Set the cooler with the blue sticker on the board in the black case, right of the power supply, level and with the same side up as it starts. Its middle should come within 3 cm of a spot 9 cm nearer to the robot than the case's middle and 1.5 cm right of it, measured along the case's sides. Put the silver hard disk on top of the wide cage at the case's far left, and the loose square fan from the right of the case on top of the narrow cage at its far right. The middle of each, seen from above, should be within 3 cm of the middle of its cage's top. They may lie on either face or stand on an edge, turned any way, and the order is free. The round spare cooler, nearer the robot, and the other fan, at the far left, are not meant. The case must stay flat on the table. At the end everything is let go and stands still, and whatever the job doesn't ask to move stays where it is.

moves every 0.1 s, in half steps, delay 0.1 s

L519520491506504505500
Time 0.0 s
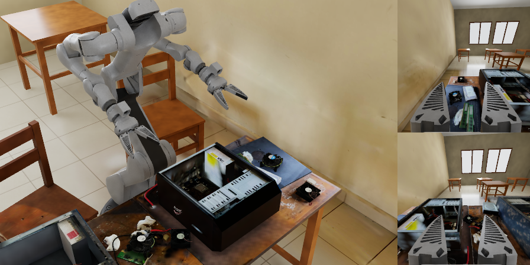C534 R446765601562537431425502434119e352713735 L544758688564532430426500432119e436715810

L540540482512510508500
L547538472512512508500
L549538469510512509500
L551540468510512509500
L549538469510512507500
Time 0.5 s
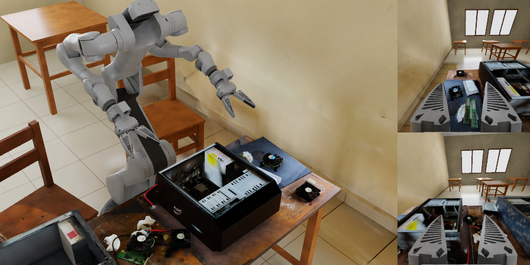C534 R446765601562537431425502434119e352713735 L555771684555545430421501439119e452731806

L551538471512512508500
L552542472513514509500
L548536474512512508500
L548540476513510509500
L548546476515510511500
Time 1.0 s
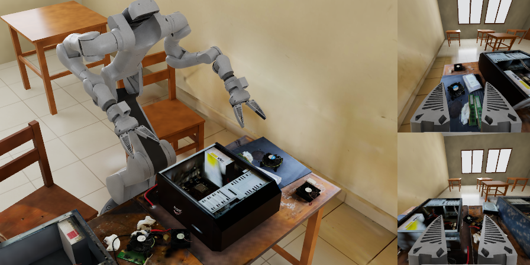C534 R446765601562537431425502434119e352713735 L566783678543558430415500448119e477743799

L542534481512506508500
L536534481515496511500
L536544481519486517500e593516436
L542542481521480516500e627476458
L549542488525478514500
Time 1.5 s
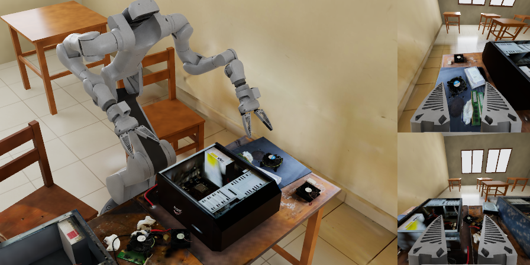C534 R446765601562537431425502434119e352713735 L574794673537571441418496443119e500745788

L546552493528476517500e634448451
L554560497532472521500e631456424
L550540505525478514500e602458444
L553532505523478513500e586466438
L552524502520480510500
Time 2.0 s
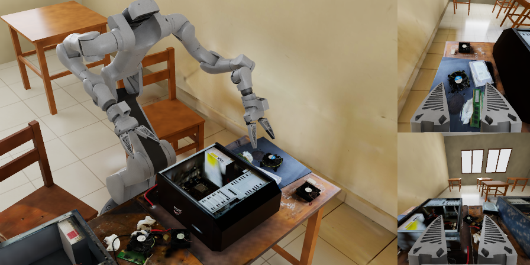C534 R446765601562537431425502434119e352713735 L579806672533586461427497431119e522737779

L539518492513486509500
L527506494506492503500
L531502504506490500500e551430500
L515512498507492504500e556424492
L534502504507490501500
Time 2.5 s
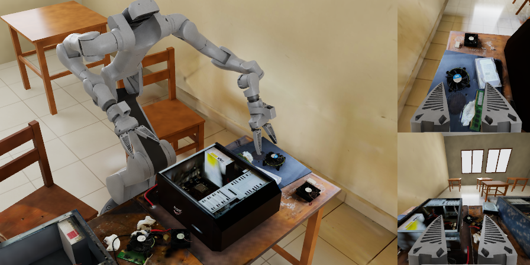C534 R446765601562537431425502434119e352713735 L582812670530591471433498426119e535727772

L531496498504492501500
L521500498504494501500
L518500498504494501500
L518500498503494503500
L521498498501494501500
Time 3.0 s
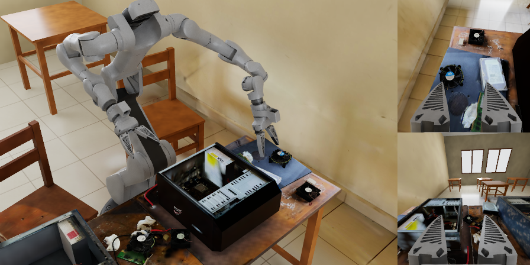C534 R446765601562537431425502434119e352713735 L586813670529593476437500423119e542717768

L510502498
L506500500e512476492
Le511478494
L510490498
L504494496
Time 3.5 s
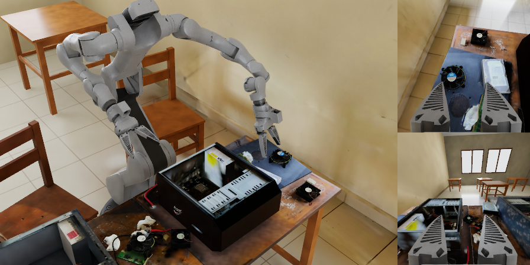C534 R446765601562537431425502434119e352713735 L587814670529593477438500422119e544714766

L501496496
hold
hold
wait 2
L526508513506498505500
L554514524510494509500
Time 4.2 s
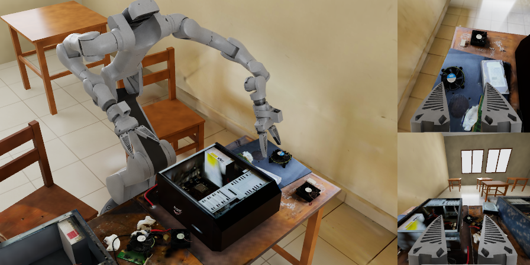C534 R446765601562537431425502434119e352713735 L589815671527594479438500421119e545713764

L557506517508494510500
L549518509506496508500e522472455
L546534512506496508500e520472451
L543538504
L518552495
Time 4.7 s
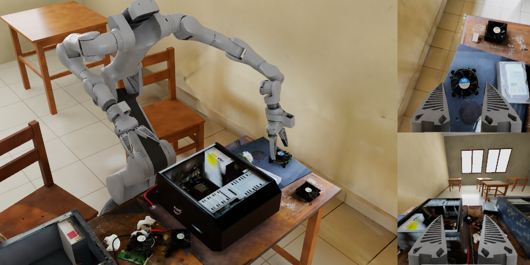C534 R446765601562537431425502434119e352713735 L601823676521597486442501418119e549710755

L497548494
L497532497
L499522501
L497514503
L499508501500500500494
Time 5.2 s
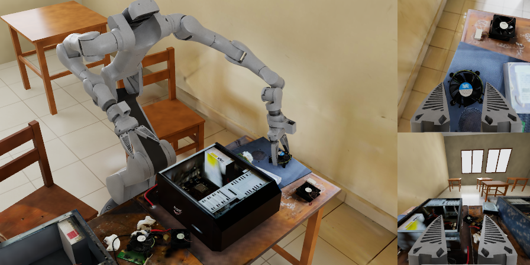C534 R446765601562537431425502434119e352713735 L601830675521597486442501419119e549712751

L499506501500500500494
L497506503500500500488
L497506503501500499488
L499504501501500499488
L499504501500500500494
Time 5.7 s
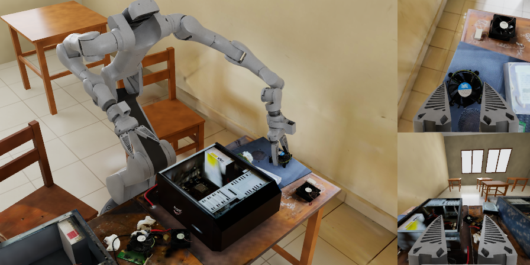C534 R446765601562537431425502434119e352713735 L601830675522597486442501419107e549712752

L497504503500500500494
L497488503501500501494
L497474503501500501504
L503442500499502499500
L504418498497502494500
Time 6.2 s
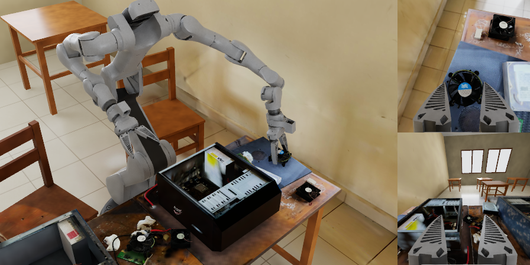C534 R446765601562537431425502434119e352713735 L600825675521597485442500419107e549711753

L503446503
L500486506e505482507
Le504486498
L507490495
L504494493
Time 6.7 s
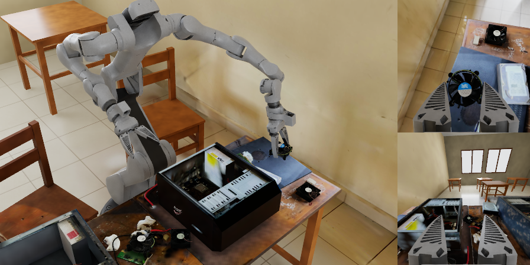C534 R446765601562537431425502434119e352713735 L601819676523596486442502419107e549707756

L500498494
hold
hold
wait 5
L469472477499508499500
L437444456494516497500
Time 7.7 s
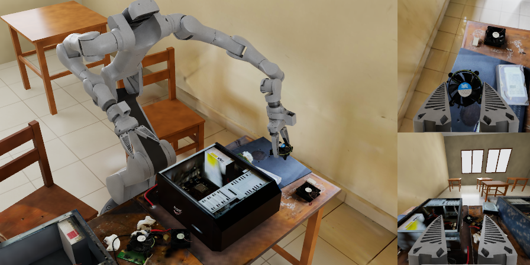C534 R446765601562537431425502434119e352713735 L598816673523596484440501420107e550706757

L424434447493520496500
L426438454495520493500
L424434450494520495500e506464508
L424434447494520495500e514440499
L439420442491518492500
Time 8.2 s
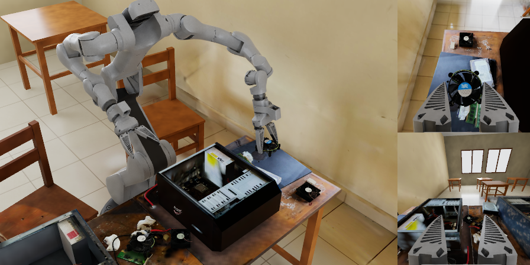C534 R446765601562537431425502434119e352713735 L576802661521595476426499432107e550700759

L443410438490518491500
L438420441491520492500
L440414432490520491500
L445434439493516493500e512440465
L453442441493512493500
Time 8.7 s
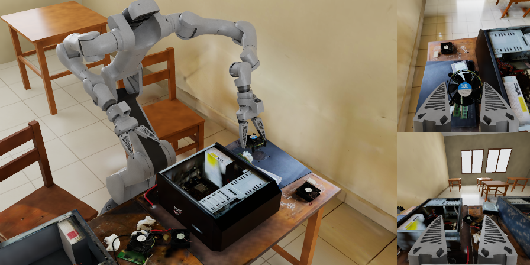C534 R446765601562537431425502434119e352713735 L558788648521592468416500445107e554686754

L456448441493512493500
L449462443496512496500
L446472446499510499500
L445474445499510499500
L470478462497506497500
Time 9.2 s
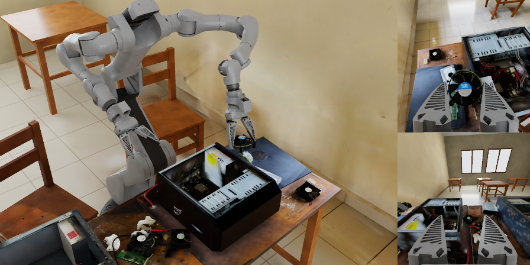C534 R446765601562537431425502434119e352713735 L544781636519591464412500453107e555677742

L468486463499506499500
L451498461500508500500e494476444
L441496452500508500500e491474432
L461488462
L461492465500506500500
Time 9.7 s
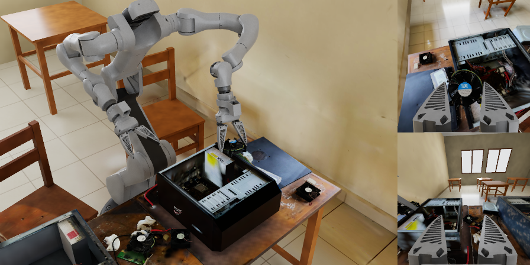C534 R446765601562537431425502434119e352713735 L534780627517591462409499458107e554671730

L450500463501508499500
L438500455501510499500e480472430
L460498469500506500500e481466450
L463488461499506499500
L451492456500508500500
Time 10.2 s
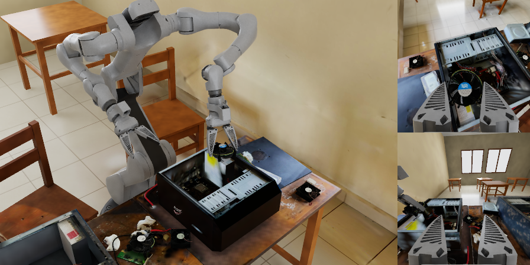C534 R446765601562537431425502434119e352713735 L523780619515592463407500463107e550667717

L437498454500510500500
L457500470500506500500e472472453
L455506472503508500500e466468451
L451498456499510499500
L448504459500510500500
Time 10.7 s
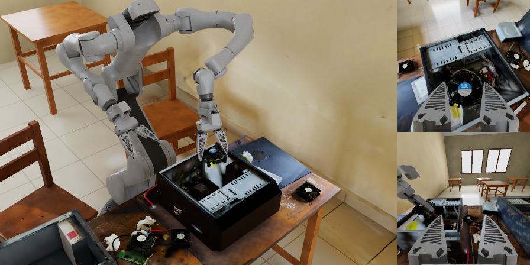C534 R446765601562537431425502434119e352713735 L511781610512592462405500470107e543663705

L452528470504506501500e458490443
L452548475509506502500e447494436
L466532478504504501500
L480542490504502501500
L489568503509502502500e468518463
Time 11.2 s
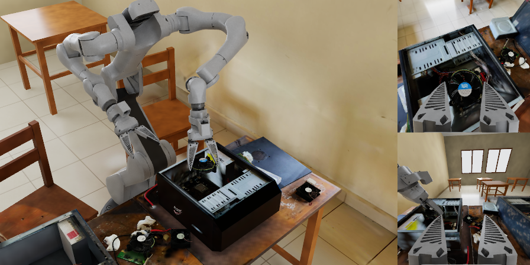C534 R446765601562537431425502434119e352713735 L503789604510593465404500472107e534664693

L489580506511502502500e464524459
L490542499507500501500
L489546503506500503500
L492566509506502503500
L493572510507502501500e475536474
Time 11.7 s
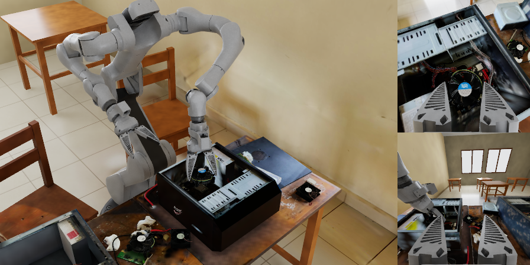C534 R446765601562537431425502434119e352713735 L502804604508595471404500472107e529669687

L490564508507502501500e473532476
L490552502
L492546506
L493538507504500501500
L494530503
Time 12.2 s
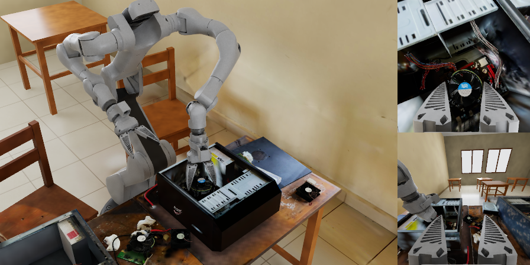C534 R446765601562537431425502434119e352713735 L502816605508596474404500473107e525677683

L494520503
L495518506
L496518504
L496518504
L497516503
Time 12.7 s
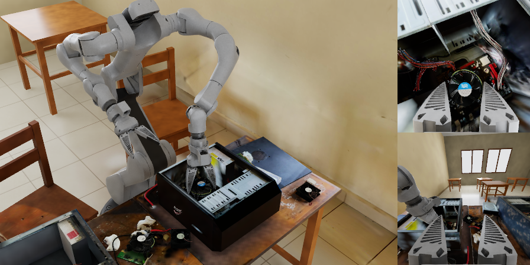C534 R446765601562537431425502434119e352713735 L501820605507596475404500472107e523680682

L497514503
L497514503
L496514502
L497510500
L497506500
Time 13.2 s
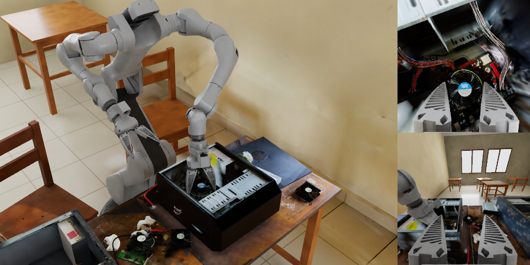C534 R446765601562537431425502434119e352713735 L501823605507597475404500473107e523681681

L499504501
L497504503
L497504503
hold
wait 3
L500500500500500500514
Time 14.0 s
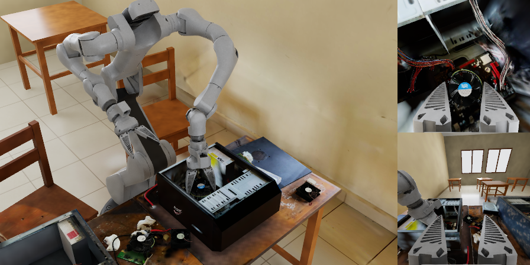C534 R446765601562537431425502434119e352713735 L501823605507597475404500473107e523682681

L500500500500500500512
L500500500500500500508
hold
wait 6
L500466500
L500434500
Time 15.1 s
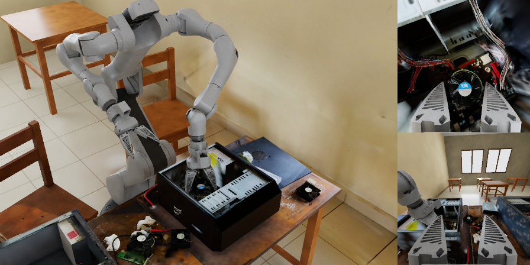C534 R446765601562537431425502434119e352713735 L501822606507597475404500473117e524679682

L505404494496500499500
L510394492491500498500
L512386489490500496500
L517386491490500496500
L527400497489498498500
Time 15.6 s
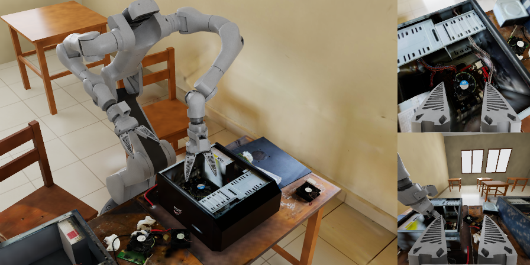C534 R446765601562537431425502434119e352713735 L501797605508595470403500474117e530666689

L538414505487496496500
L555438517490490496500
L563454522494484497500
L552472517497486497500e506460527
L552486523499488499500e503464524
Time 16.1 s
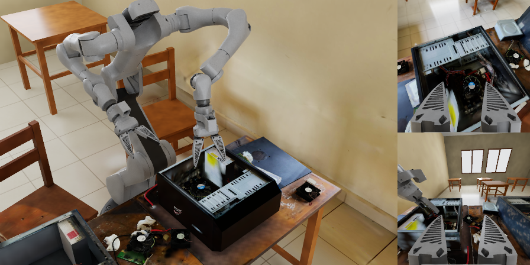C534 R446765601562537431425502434119e352713735 L513785610513593465406501466117e537656700

L558486525496488499500
L564490531496486499500
L565492532496486499500
L568494532496486499500e516482539
L570494533497484497500e513482536
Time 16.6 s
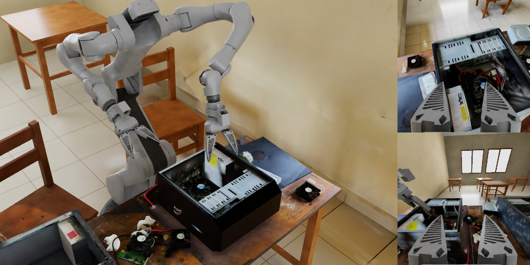C534 R446765601562537431425502434119e352713735 L528784618518592465410501456117e541652708

L566488528494486497500
L568492532496486499500
L567494534497486500500
L565492532496486499500
L567494534496486499500e509490538
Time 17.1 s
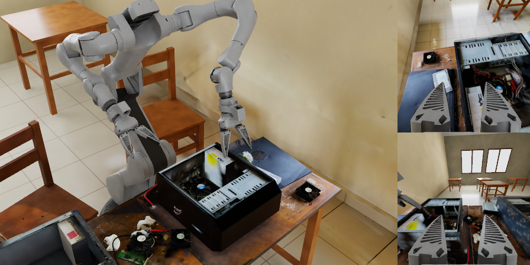C534 R446765601562537431425502434119e352713735 L544784627524591465416501446117e545650718

L565494532496486499500e507490534
L564498525494484497500
L564510528496484499500
L549514526499486499500
L545530522500488500500
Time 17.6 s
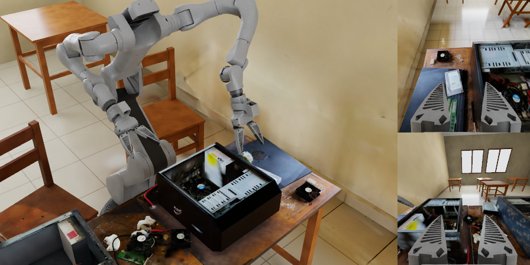C534 R446765601562537431425502434119e352713735 L559786635529589466423500436117e548651725

L545548522503488503500
L535544521504490504500
L523552516506492505500
L519564515505492507500
L516566515505492507500
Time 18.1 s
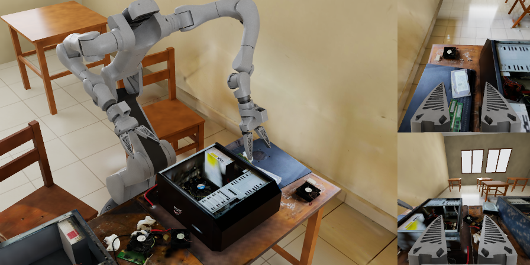C534 R446765601562537431425502434119e352713735 L568797638529591470429500430117e549657723

L509544511504494504500
L506536508503494503500
L506534505503494503500
L506534503502496504500
L504526501
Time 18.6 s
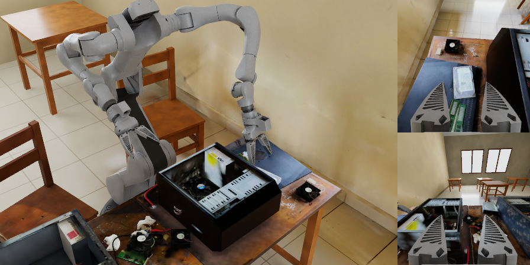C534 R446765601562537431425502434119e352713735 L571807640528592474432500426117e550663719

L503522503501498501500
L503518503501498501500
L501514501501498501500
L501510499
L501510499500498503500
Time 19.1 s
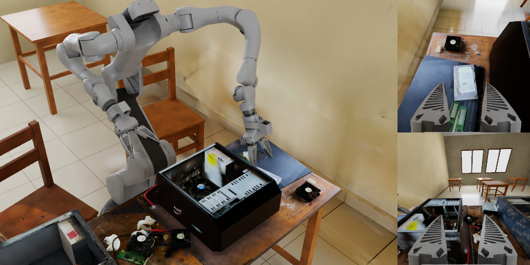C534 R446765601562537431425502434119e352713735 L572812641528593476433501426117e550666717

L500510500
L499512501501498501500
L497508500
hold
hold
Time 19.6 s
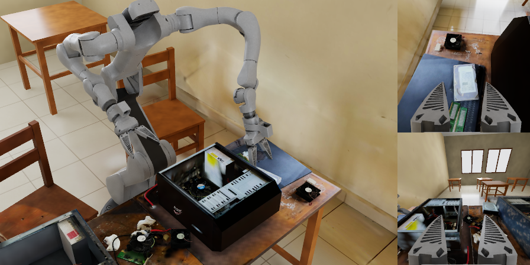C534 R446765601562537431425502434119e352713735 L572814642528593476434501425117e550668716

hold
hold
hold
L507528493506492508500
L515556487514486518500
L509554490512490516500
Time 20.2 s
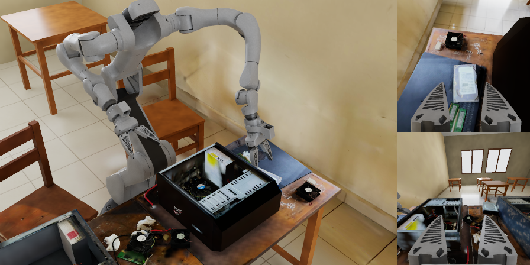C534 R446765601562537431425502434119e352713735 L574818640523596482439500421117e548671712

L501558496506498505500
L497568497
L497556500e498550493
L497536500e501536501
L498524511
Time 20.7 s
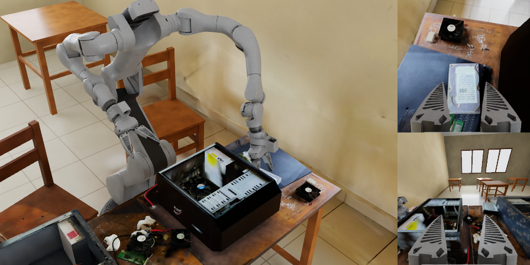C534 R446765601562537431425502434119e352713735 L575830638521596484440500420117e545681705

L500514508
L501504501500502500493
L499502499500502500493
L499500499500500500486
L500500500500500500486
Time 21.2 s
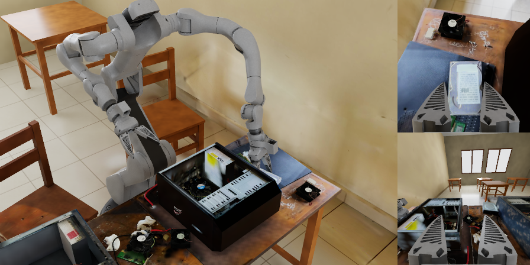C534 R446765601562537431425502434119e352713735 L575832639521597484440500420104e546683705

L500500500500500500486
L500500500500500500486
L500500500500500500493
L500500500500500500493
L500486500500500500493
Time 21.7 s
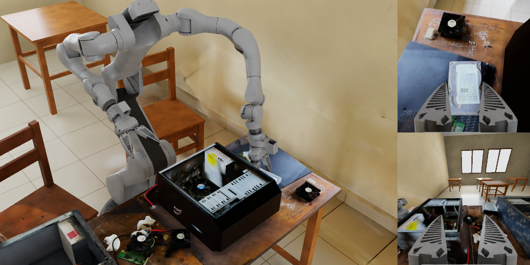C534 R446765601562537431425502434119e352713735 L575832639521597484440500420100e546682706

L500470500
L501440499
L506416497497500497490
L507440495e516466533
L508474494e509490519
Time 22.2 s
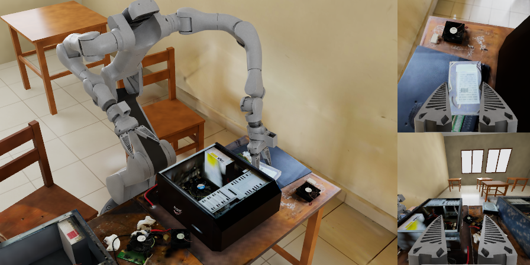C534 R446765601562537431425502434119e352713735 L574820639522596484440500420100e548676709

L504496498
hold
hold
hold
L497452489497506497490
L490408478495510493490
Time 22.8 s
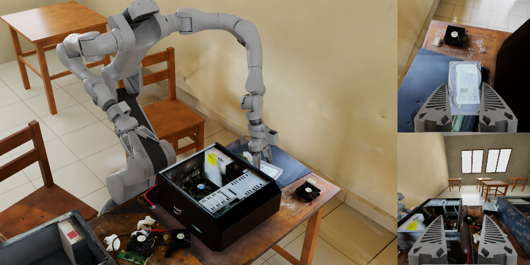C534 R446765601562537431425502434119e352713735 L573818639522596483439500421100e549673713

L493382469492510490490
L496380466490510491490e507440546
L495384463490510491490e503446541
L490392467491510492490
L481414450493510493490
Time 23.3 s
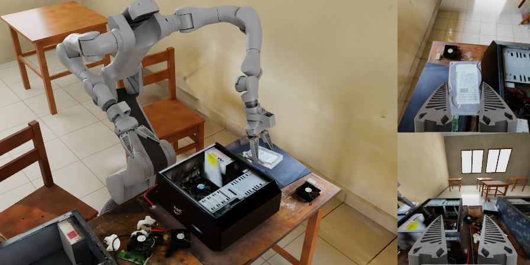C534 R446765601562537431425502434119e352713735 L570791632527593475431500427100e549661719

L474432436494508495490
L466464434499506499490
L467484432500506500490
L467498435
L463504437500504500490e467500435
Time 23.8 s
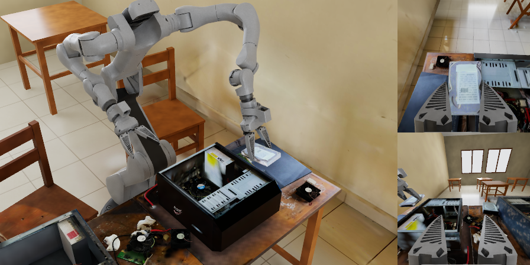C534 R446765601562537431425502434119e352713735 L563781615527592471428500431100e544656712

L461506435500504500490e464502435
L463502431500504500490
L475500453
L474506457500504500490
L469506445
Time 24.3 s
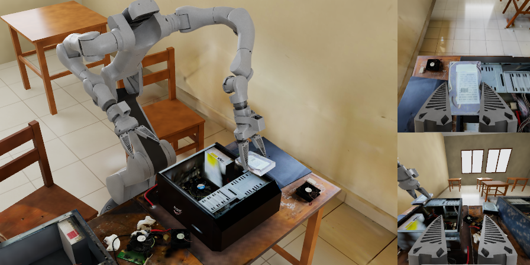C534 R446765601562537431425502434119e352713735 L557782602527592471426501433100e537658698

L459504435500504500490
L463514445503504503490
L471522458504504504490
L476524464
L476518470
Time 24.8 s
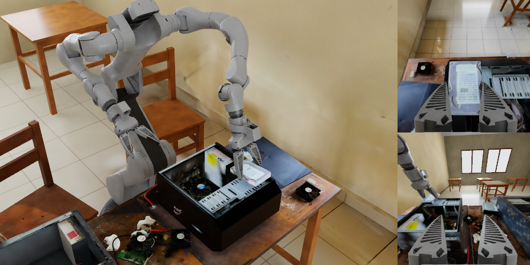C534 R446765601562537431425502434119e352713735 L550785590526592472424501435100e528663688

L480514477502500504490
L485516487
L491518492e500522494
L493516496e504518498
L500518503
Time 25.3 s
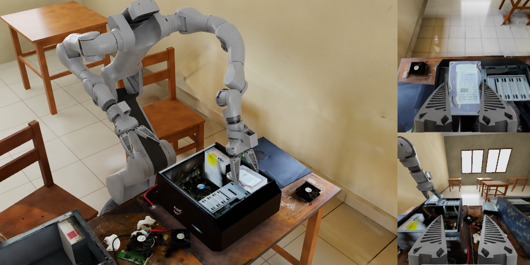C534 R446765601562537431425502434119e352713735 L547788586523593472424500435100e525668684

L503514503
L503512500
L501512496
L501510496
L501506499
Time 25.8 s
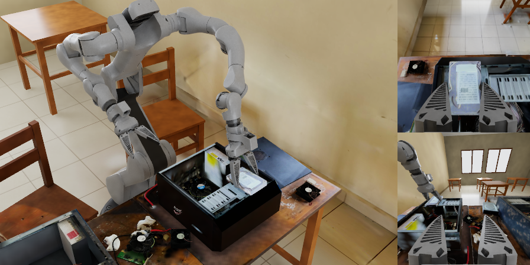C534 R446765601562537431425502434119e352714735 L547791586524593473424500435100e524670683

hold
hold
hold
R510512474502494504500 L501500499500500500516
R519524450506490508500 L501500499500500500516
R531522436506488508500 L500500500500500500512
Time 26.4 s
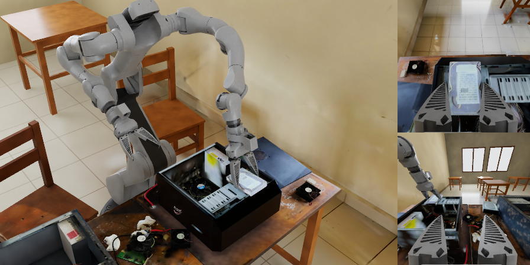C534 R446769597562541434427500432119e353721729 L547791586524593472424500435113e524670683

R525506458503490503500
R525506458503490503500 L499498501
R523522448506488508500 L500496500
R531524436506486508500 L500494500
R523508459502492504500 L500494500
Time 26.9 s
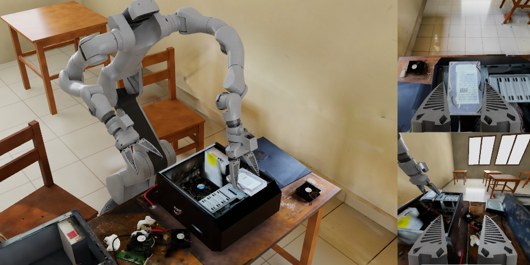C534 R451775584566549442434500425119e357744707 L547791586524593472424500435114e525669684

R522508458502492504493 L497476506499500499500
R523522448506488508493 L493458510496500496500
R526524432508486510500 L498446509494498495500
R531524433505486510500 L505446521493498496500
R529526435505486510500e502508375 L512450535493500496500
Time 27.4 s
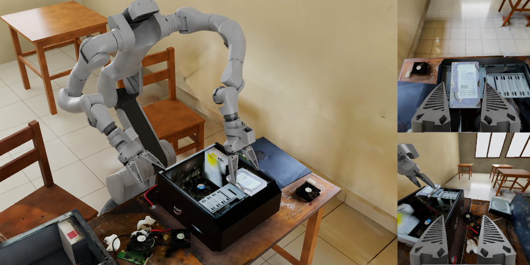C534 R457781572567556451441499419112e360754680 L546783589526592470424500436114e530663690

R530528446506486508500e500498387 L520452540494500495500
R525528452503486511500 L528458550493498493500
R524528462504482514500 L531464558493498493500
R521526465504482514500 L534466563493498493500
R514512475502490507500 L525474538494498497500e510462539
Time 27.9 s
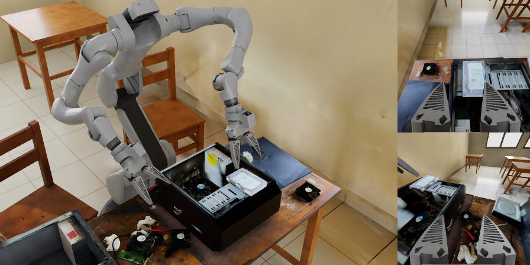C534 R463790561567565464453498412112e360752656 L551774602531588464423501436114e539654704

R513510480502488507500 L522474539494498497500e506460538
R520520483503482511500e494466427 L523460543491500495500
R520522472501480514500 L528460555491500495500
R509508476499488510500 L520474534
R514514472501484511500 L509486511e489474506
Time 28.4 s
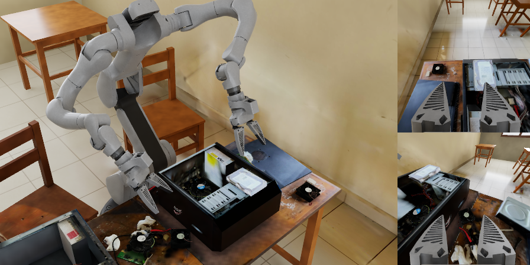C534 R466795557564572473465496407112e361745639 L556769614533586461423500436114e543648715

R526536475504474517500 L504494501e481472488
R525534455501472520500 L500488492
R527526446498472520500 L498492493
R527516446498474517500
R527504446496480513500 Le485484489
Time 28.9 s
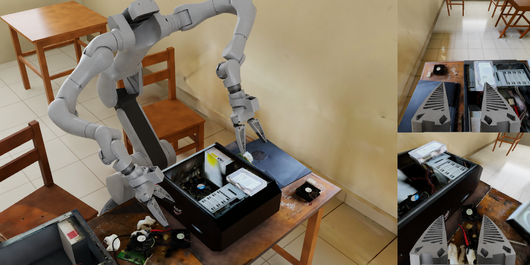C534 R471810555554584494490499400112e369737622 L556768613533585460423500436114e541644715

R526500453496484510500 Le482482487
R520494472499490504500 L503492494
R520492478499492501500
R513508485500490506500
R515508487500492506500
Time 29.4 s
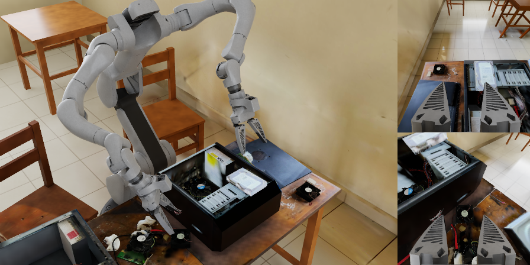C534 R474813549548588499501498400112e380733614 L557768614534585460424500435114e540642714

R515500487499494504500 Le488488489
R512502492500494503500 Le488488489
R511502491500494503500 L498496496
R508504491500494503500
R510504492500494503500
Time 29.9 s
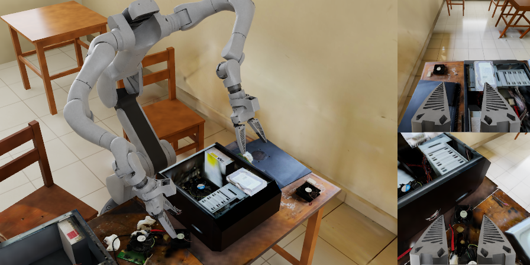C534 R476815547545589502506499400112e386732611 L556768614533585460424500435114e539641713

R508504494500494503500
R508498497e507488490
R506496497e498490493
R502492491
R501496496
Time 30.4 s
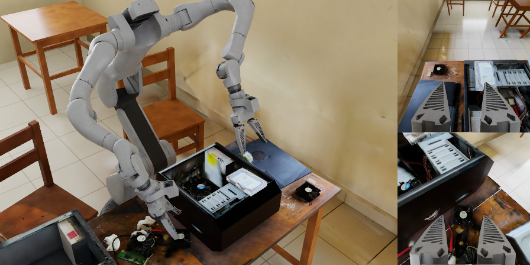C534 R477815547544590503509500400112e391731610 L556768614533585460424500435114e538641713

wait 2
R513526495498508509500
R524554495498516517500
R528550501499514516500
R521548500499506507500
R511562499
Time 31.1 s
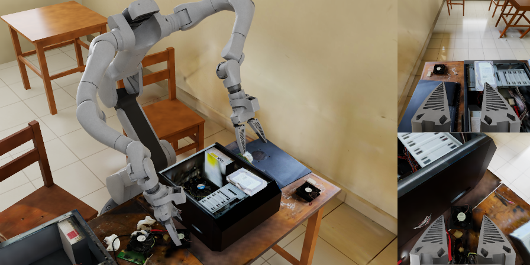C534 R481825546536593499500499400112e399732611 L556768614533585460424500435114e538641713

R506554503
R504534504
R500520503
R499512501
R499508501500500503495
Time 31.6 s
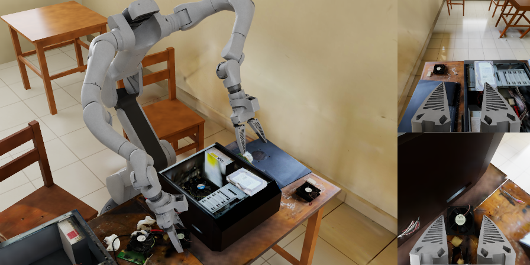C534 R481833546536593499500499400112e403734612 L556768614533585460424500435114e538641713

R499506501500500503495
R500502500499498501489
R497502500499498501489
R497502503500500500489
R497502503500500500489
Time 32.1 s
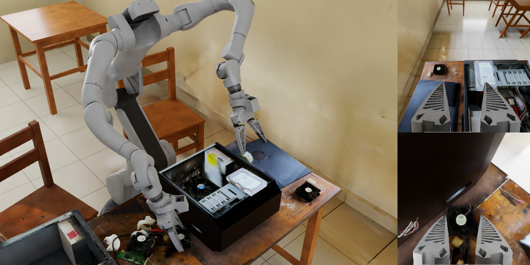C534 R482833546535594499501498400094e404734613 L556768614533585460424500435114e538641713

R497504500500500500489
R499502499500500500489
R499500499500500500489
R499502501500500500495
R499502501500500500495
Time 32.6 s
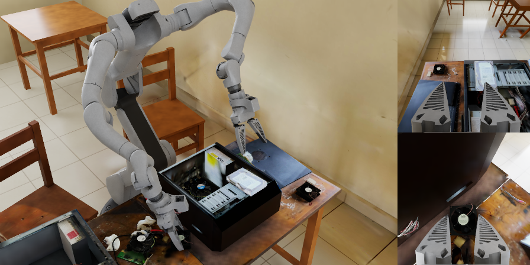C534 R481834546535594499501498400084e403734612 L556768614533585460424500435114e538641713

R499486499500500500495
R497470497500500500505
R494442495
R492418490501502496500
R497442492
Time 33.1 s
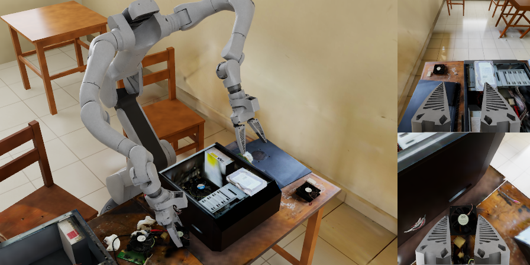C534 R480824545536593499501499400084e400733611 L556768614533585460424500435114e538641713

R498480496
R502496504
R503496506
R504496504
R504498504
R503498503
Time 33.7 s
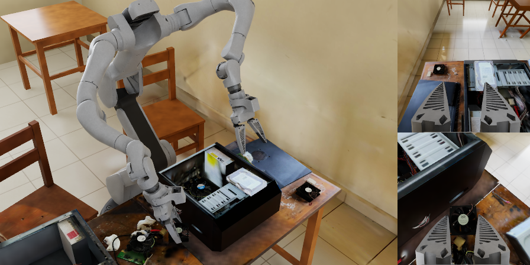C534 R480822544536593499500499400084e398731610 L556768614533585460424500435114e538641713

R503498503
hold
hold
hold
R501456499498514496500
R504414496498528493500
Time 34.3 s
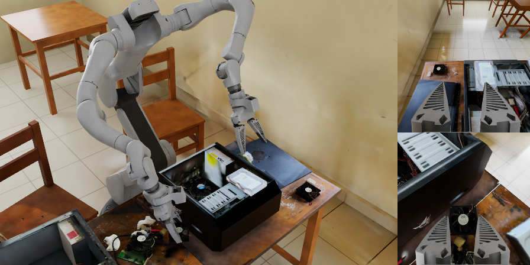C534 R481817544538592498496499400084e397731609 L556768614533585460424500435114e538641713

R494406495497534494500
R493410499497534494500
R494414503500534494500
R493416505500536494500
R502454507500520497500
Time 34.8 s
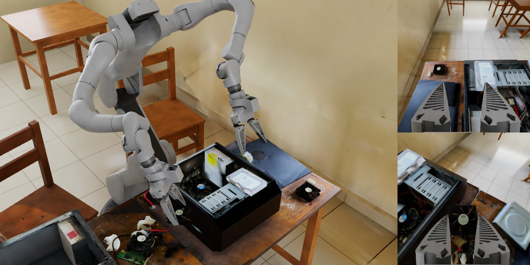C534 R482795545542589486469500405084e393729608 L556768614533585460424500435114e538641713

R507438495496528499500e467424456
R520418493493538496500e488434462
R541426508494540497500e516456474
R558440523497542500500e543478485
R559452527499538501500e548486489
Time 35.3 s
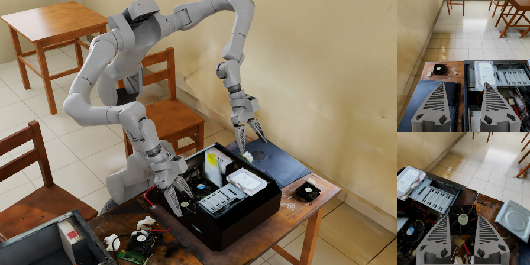C534 R488787546542588478455499411084e392722604 L556768614533585460424500435114e538641713

R573462536499536501500e559494494
R580474540500534503500e564498498
R581484541500532503500e567500501
R583490537499530501500e546468485
R576492526499524499500
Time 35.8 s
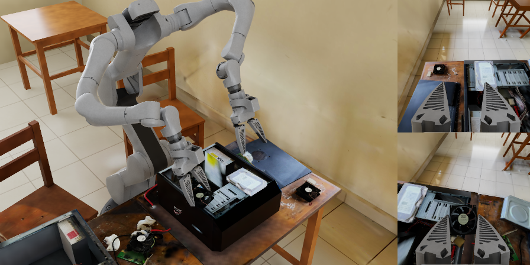C534 R504787558533590471436499423084e403719602 L556768614533585460424500435114e538641713

R561472498494520495500
R549474488500512500500
R538496497509504508500
R531510504509500511500
R526514510508500510500e554462500
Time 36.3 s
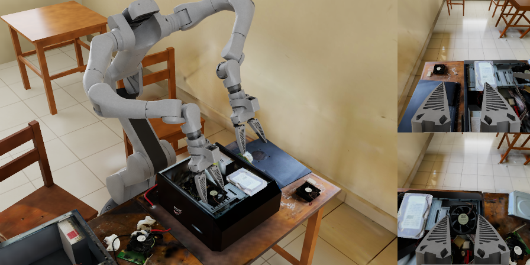C534 R514787559527592472429499430084e412709599 L556768614533585460424500435114e538641713

R519510509505500507500e534460496
R518490489
R510500492
R501512496501500501500
R500514494e504480496
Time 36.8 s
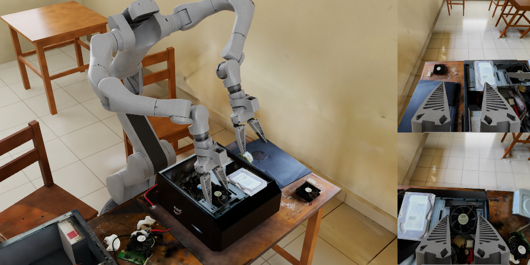C534 R517790561525594475429500430084e419704599 L556768614533585460424500435114e538641713

R497516494e501476493
R508498491
R505502494
R501504499
R498504496e501490499
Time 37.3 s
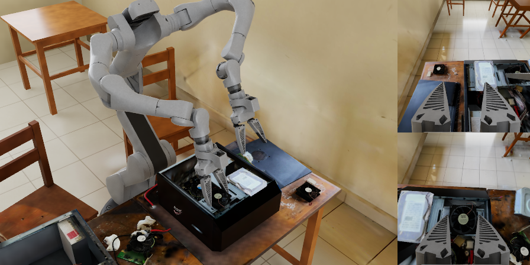C534 R517792561524594476429500429084e419702599 L556768614533585460424500435114e538641713

R497504494e501490499
R501498496
hold
hold
hold
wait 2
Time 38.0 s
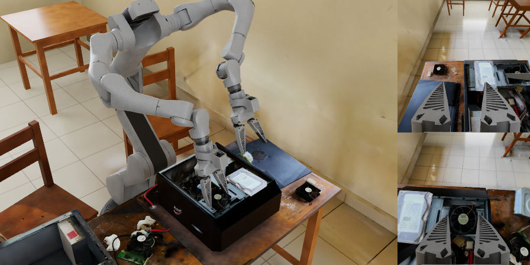C534 R517793561524594475429499429084e419701599 L556768614533585460424500435114e538641713

hold
R500500500500500500516
R500500500500500500516
R500500500500500500511
hold
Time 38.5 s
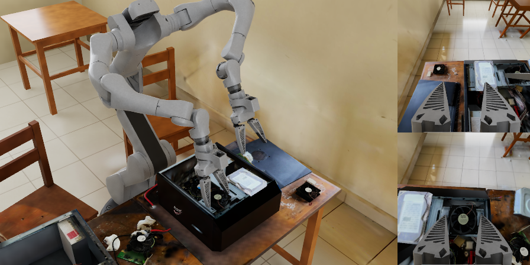C534 R517793561524594475429499429098e418701598 L556768614533585460424500435114e538641713

hold
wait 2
R493466505497500497500
R488432511494500495500
R467416510490500491500
R447420508487502488500
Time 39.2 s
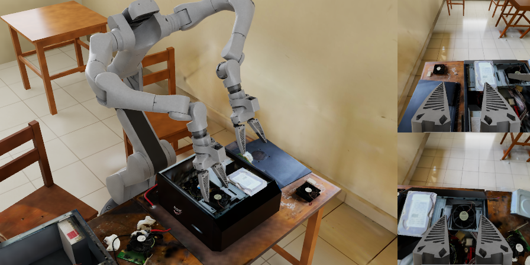C534 R514783563527592471430498429098e410698596 L556768614533585460424500435114e538641713

R423426508487502485500e370458485
R408428509487502485500e360456497
R446444497491502489500
R480478490496502496500
R495498493
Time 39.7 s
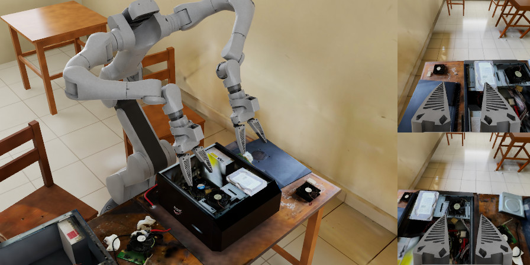C534 R500770566535587464429499429098e388692594 L556768614533585460424500435114e538641713

R498498496
R498498496
R498498496
R498498496
hold
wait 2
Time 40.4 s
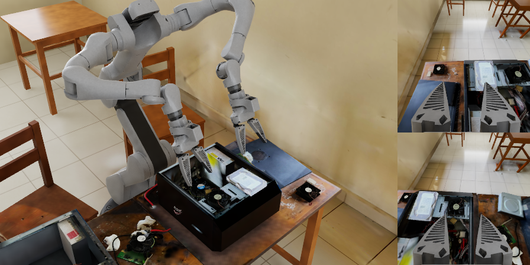C534 R500770565535587464429499430098e388692595 L556768614533585460424500435114e538641713

hold
hold
hold
hold
hold
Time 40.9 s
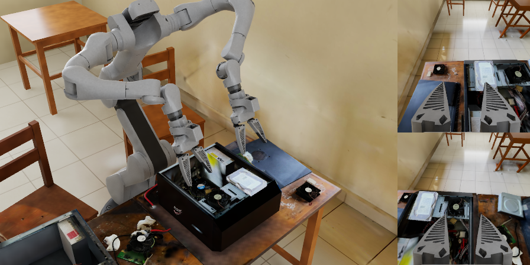C534 R500770565535587464429499430098e388692595 L556768614533585460424500435114e538641713

hold
hold
hold
hold
hold
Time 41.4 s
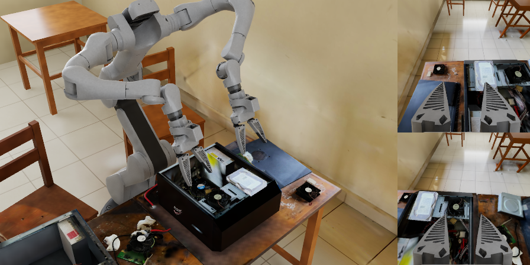C534 R500770565535587464429499430098e388692595 L556768614533585460424500435114e538641713

done
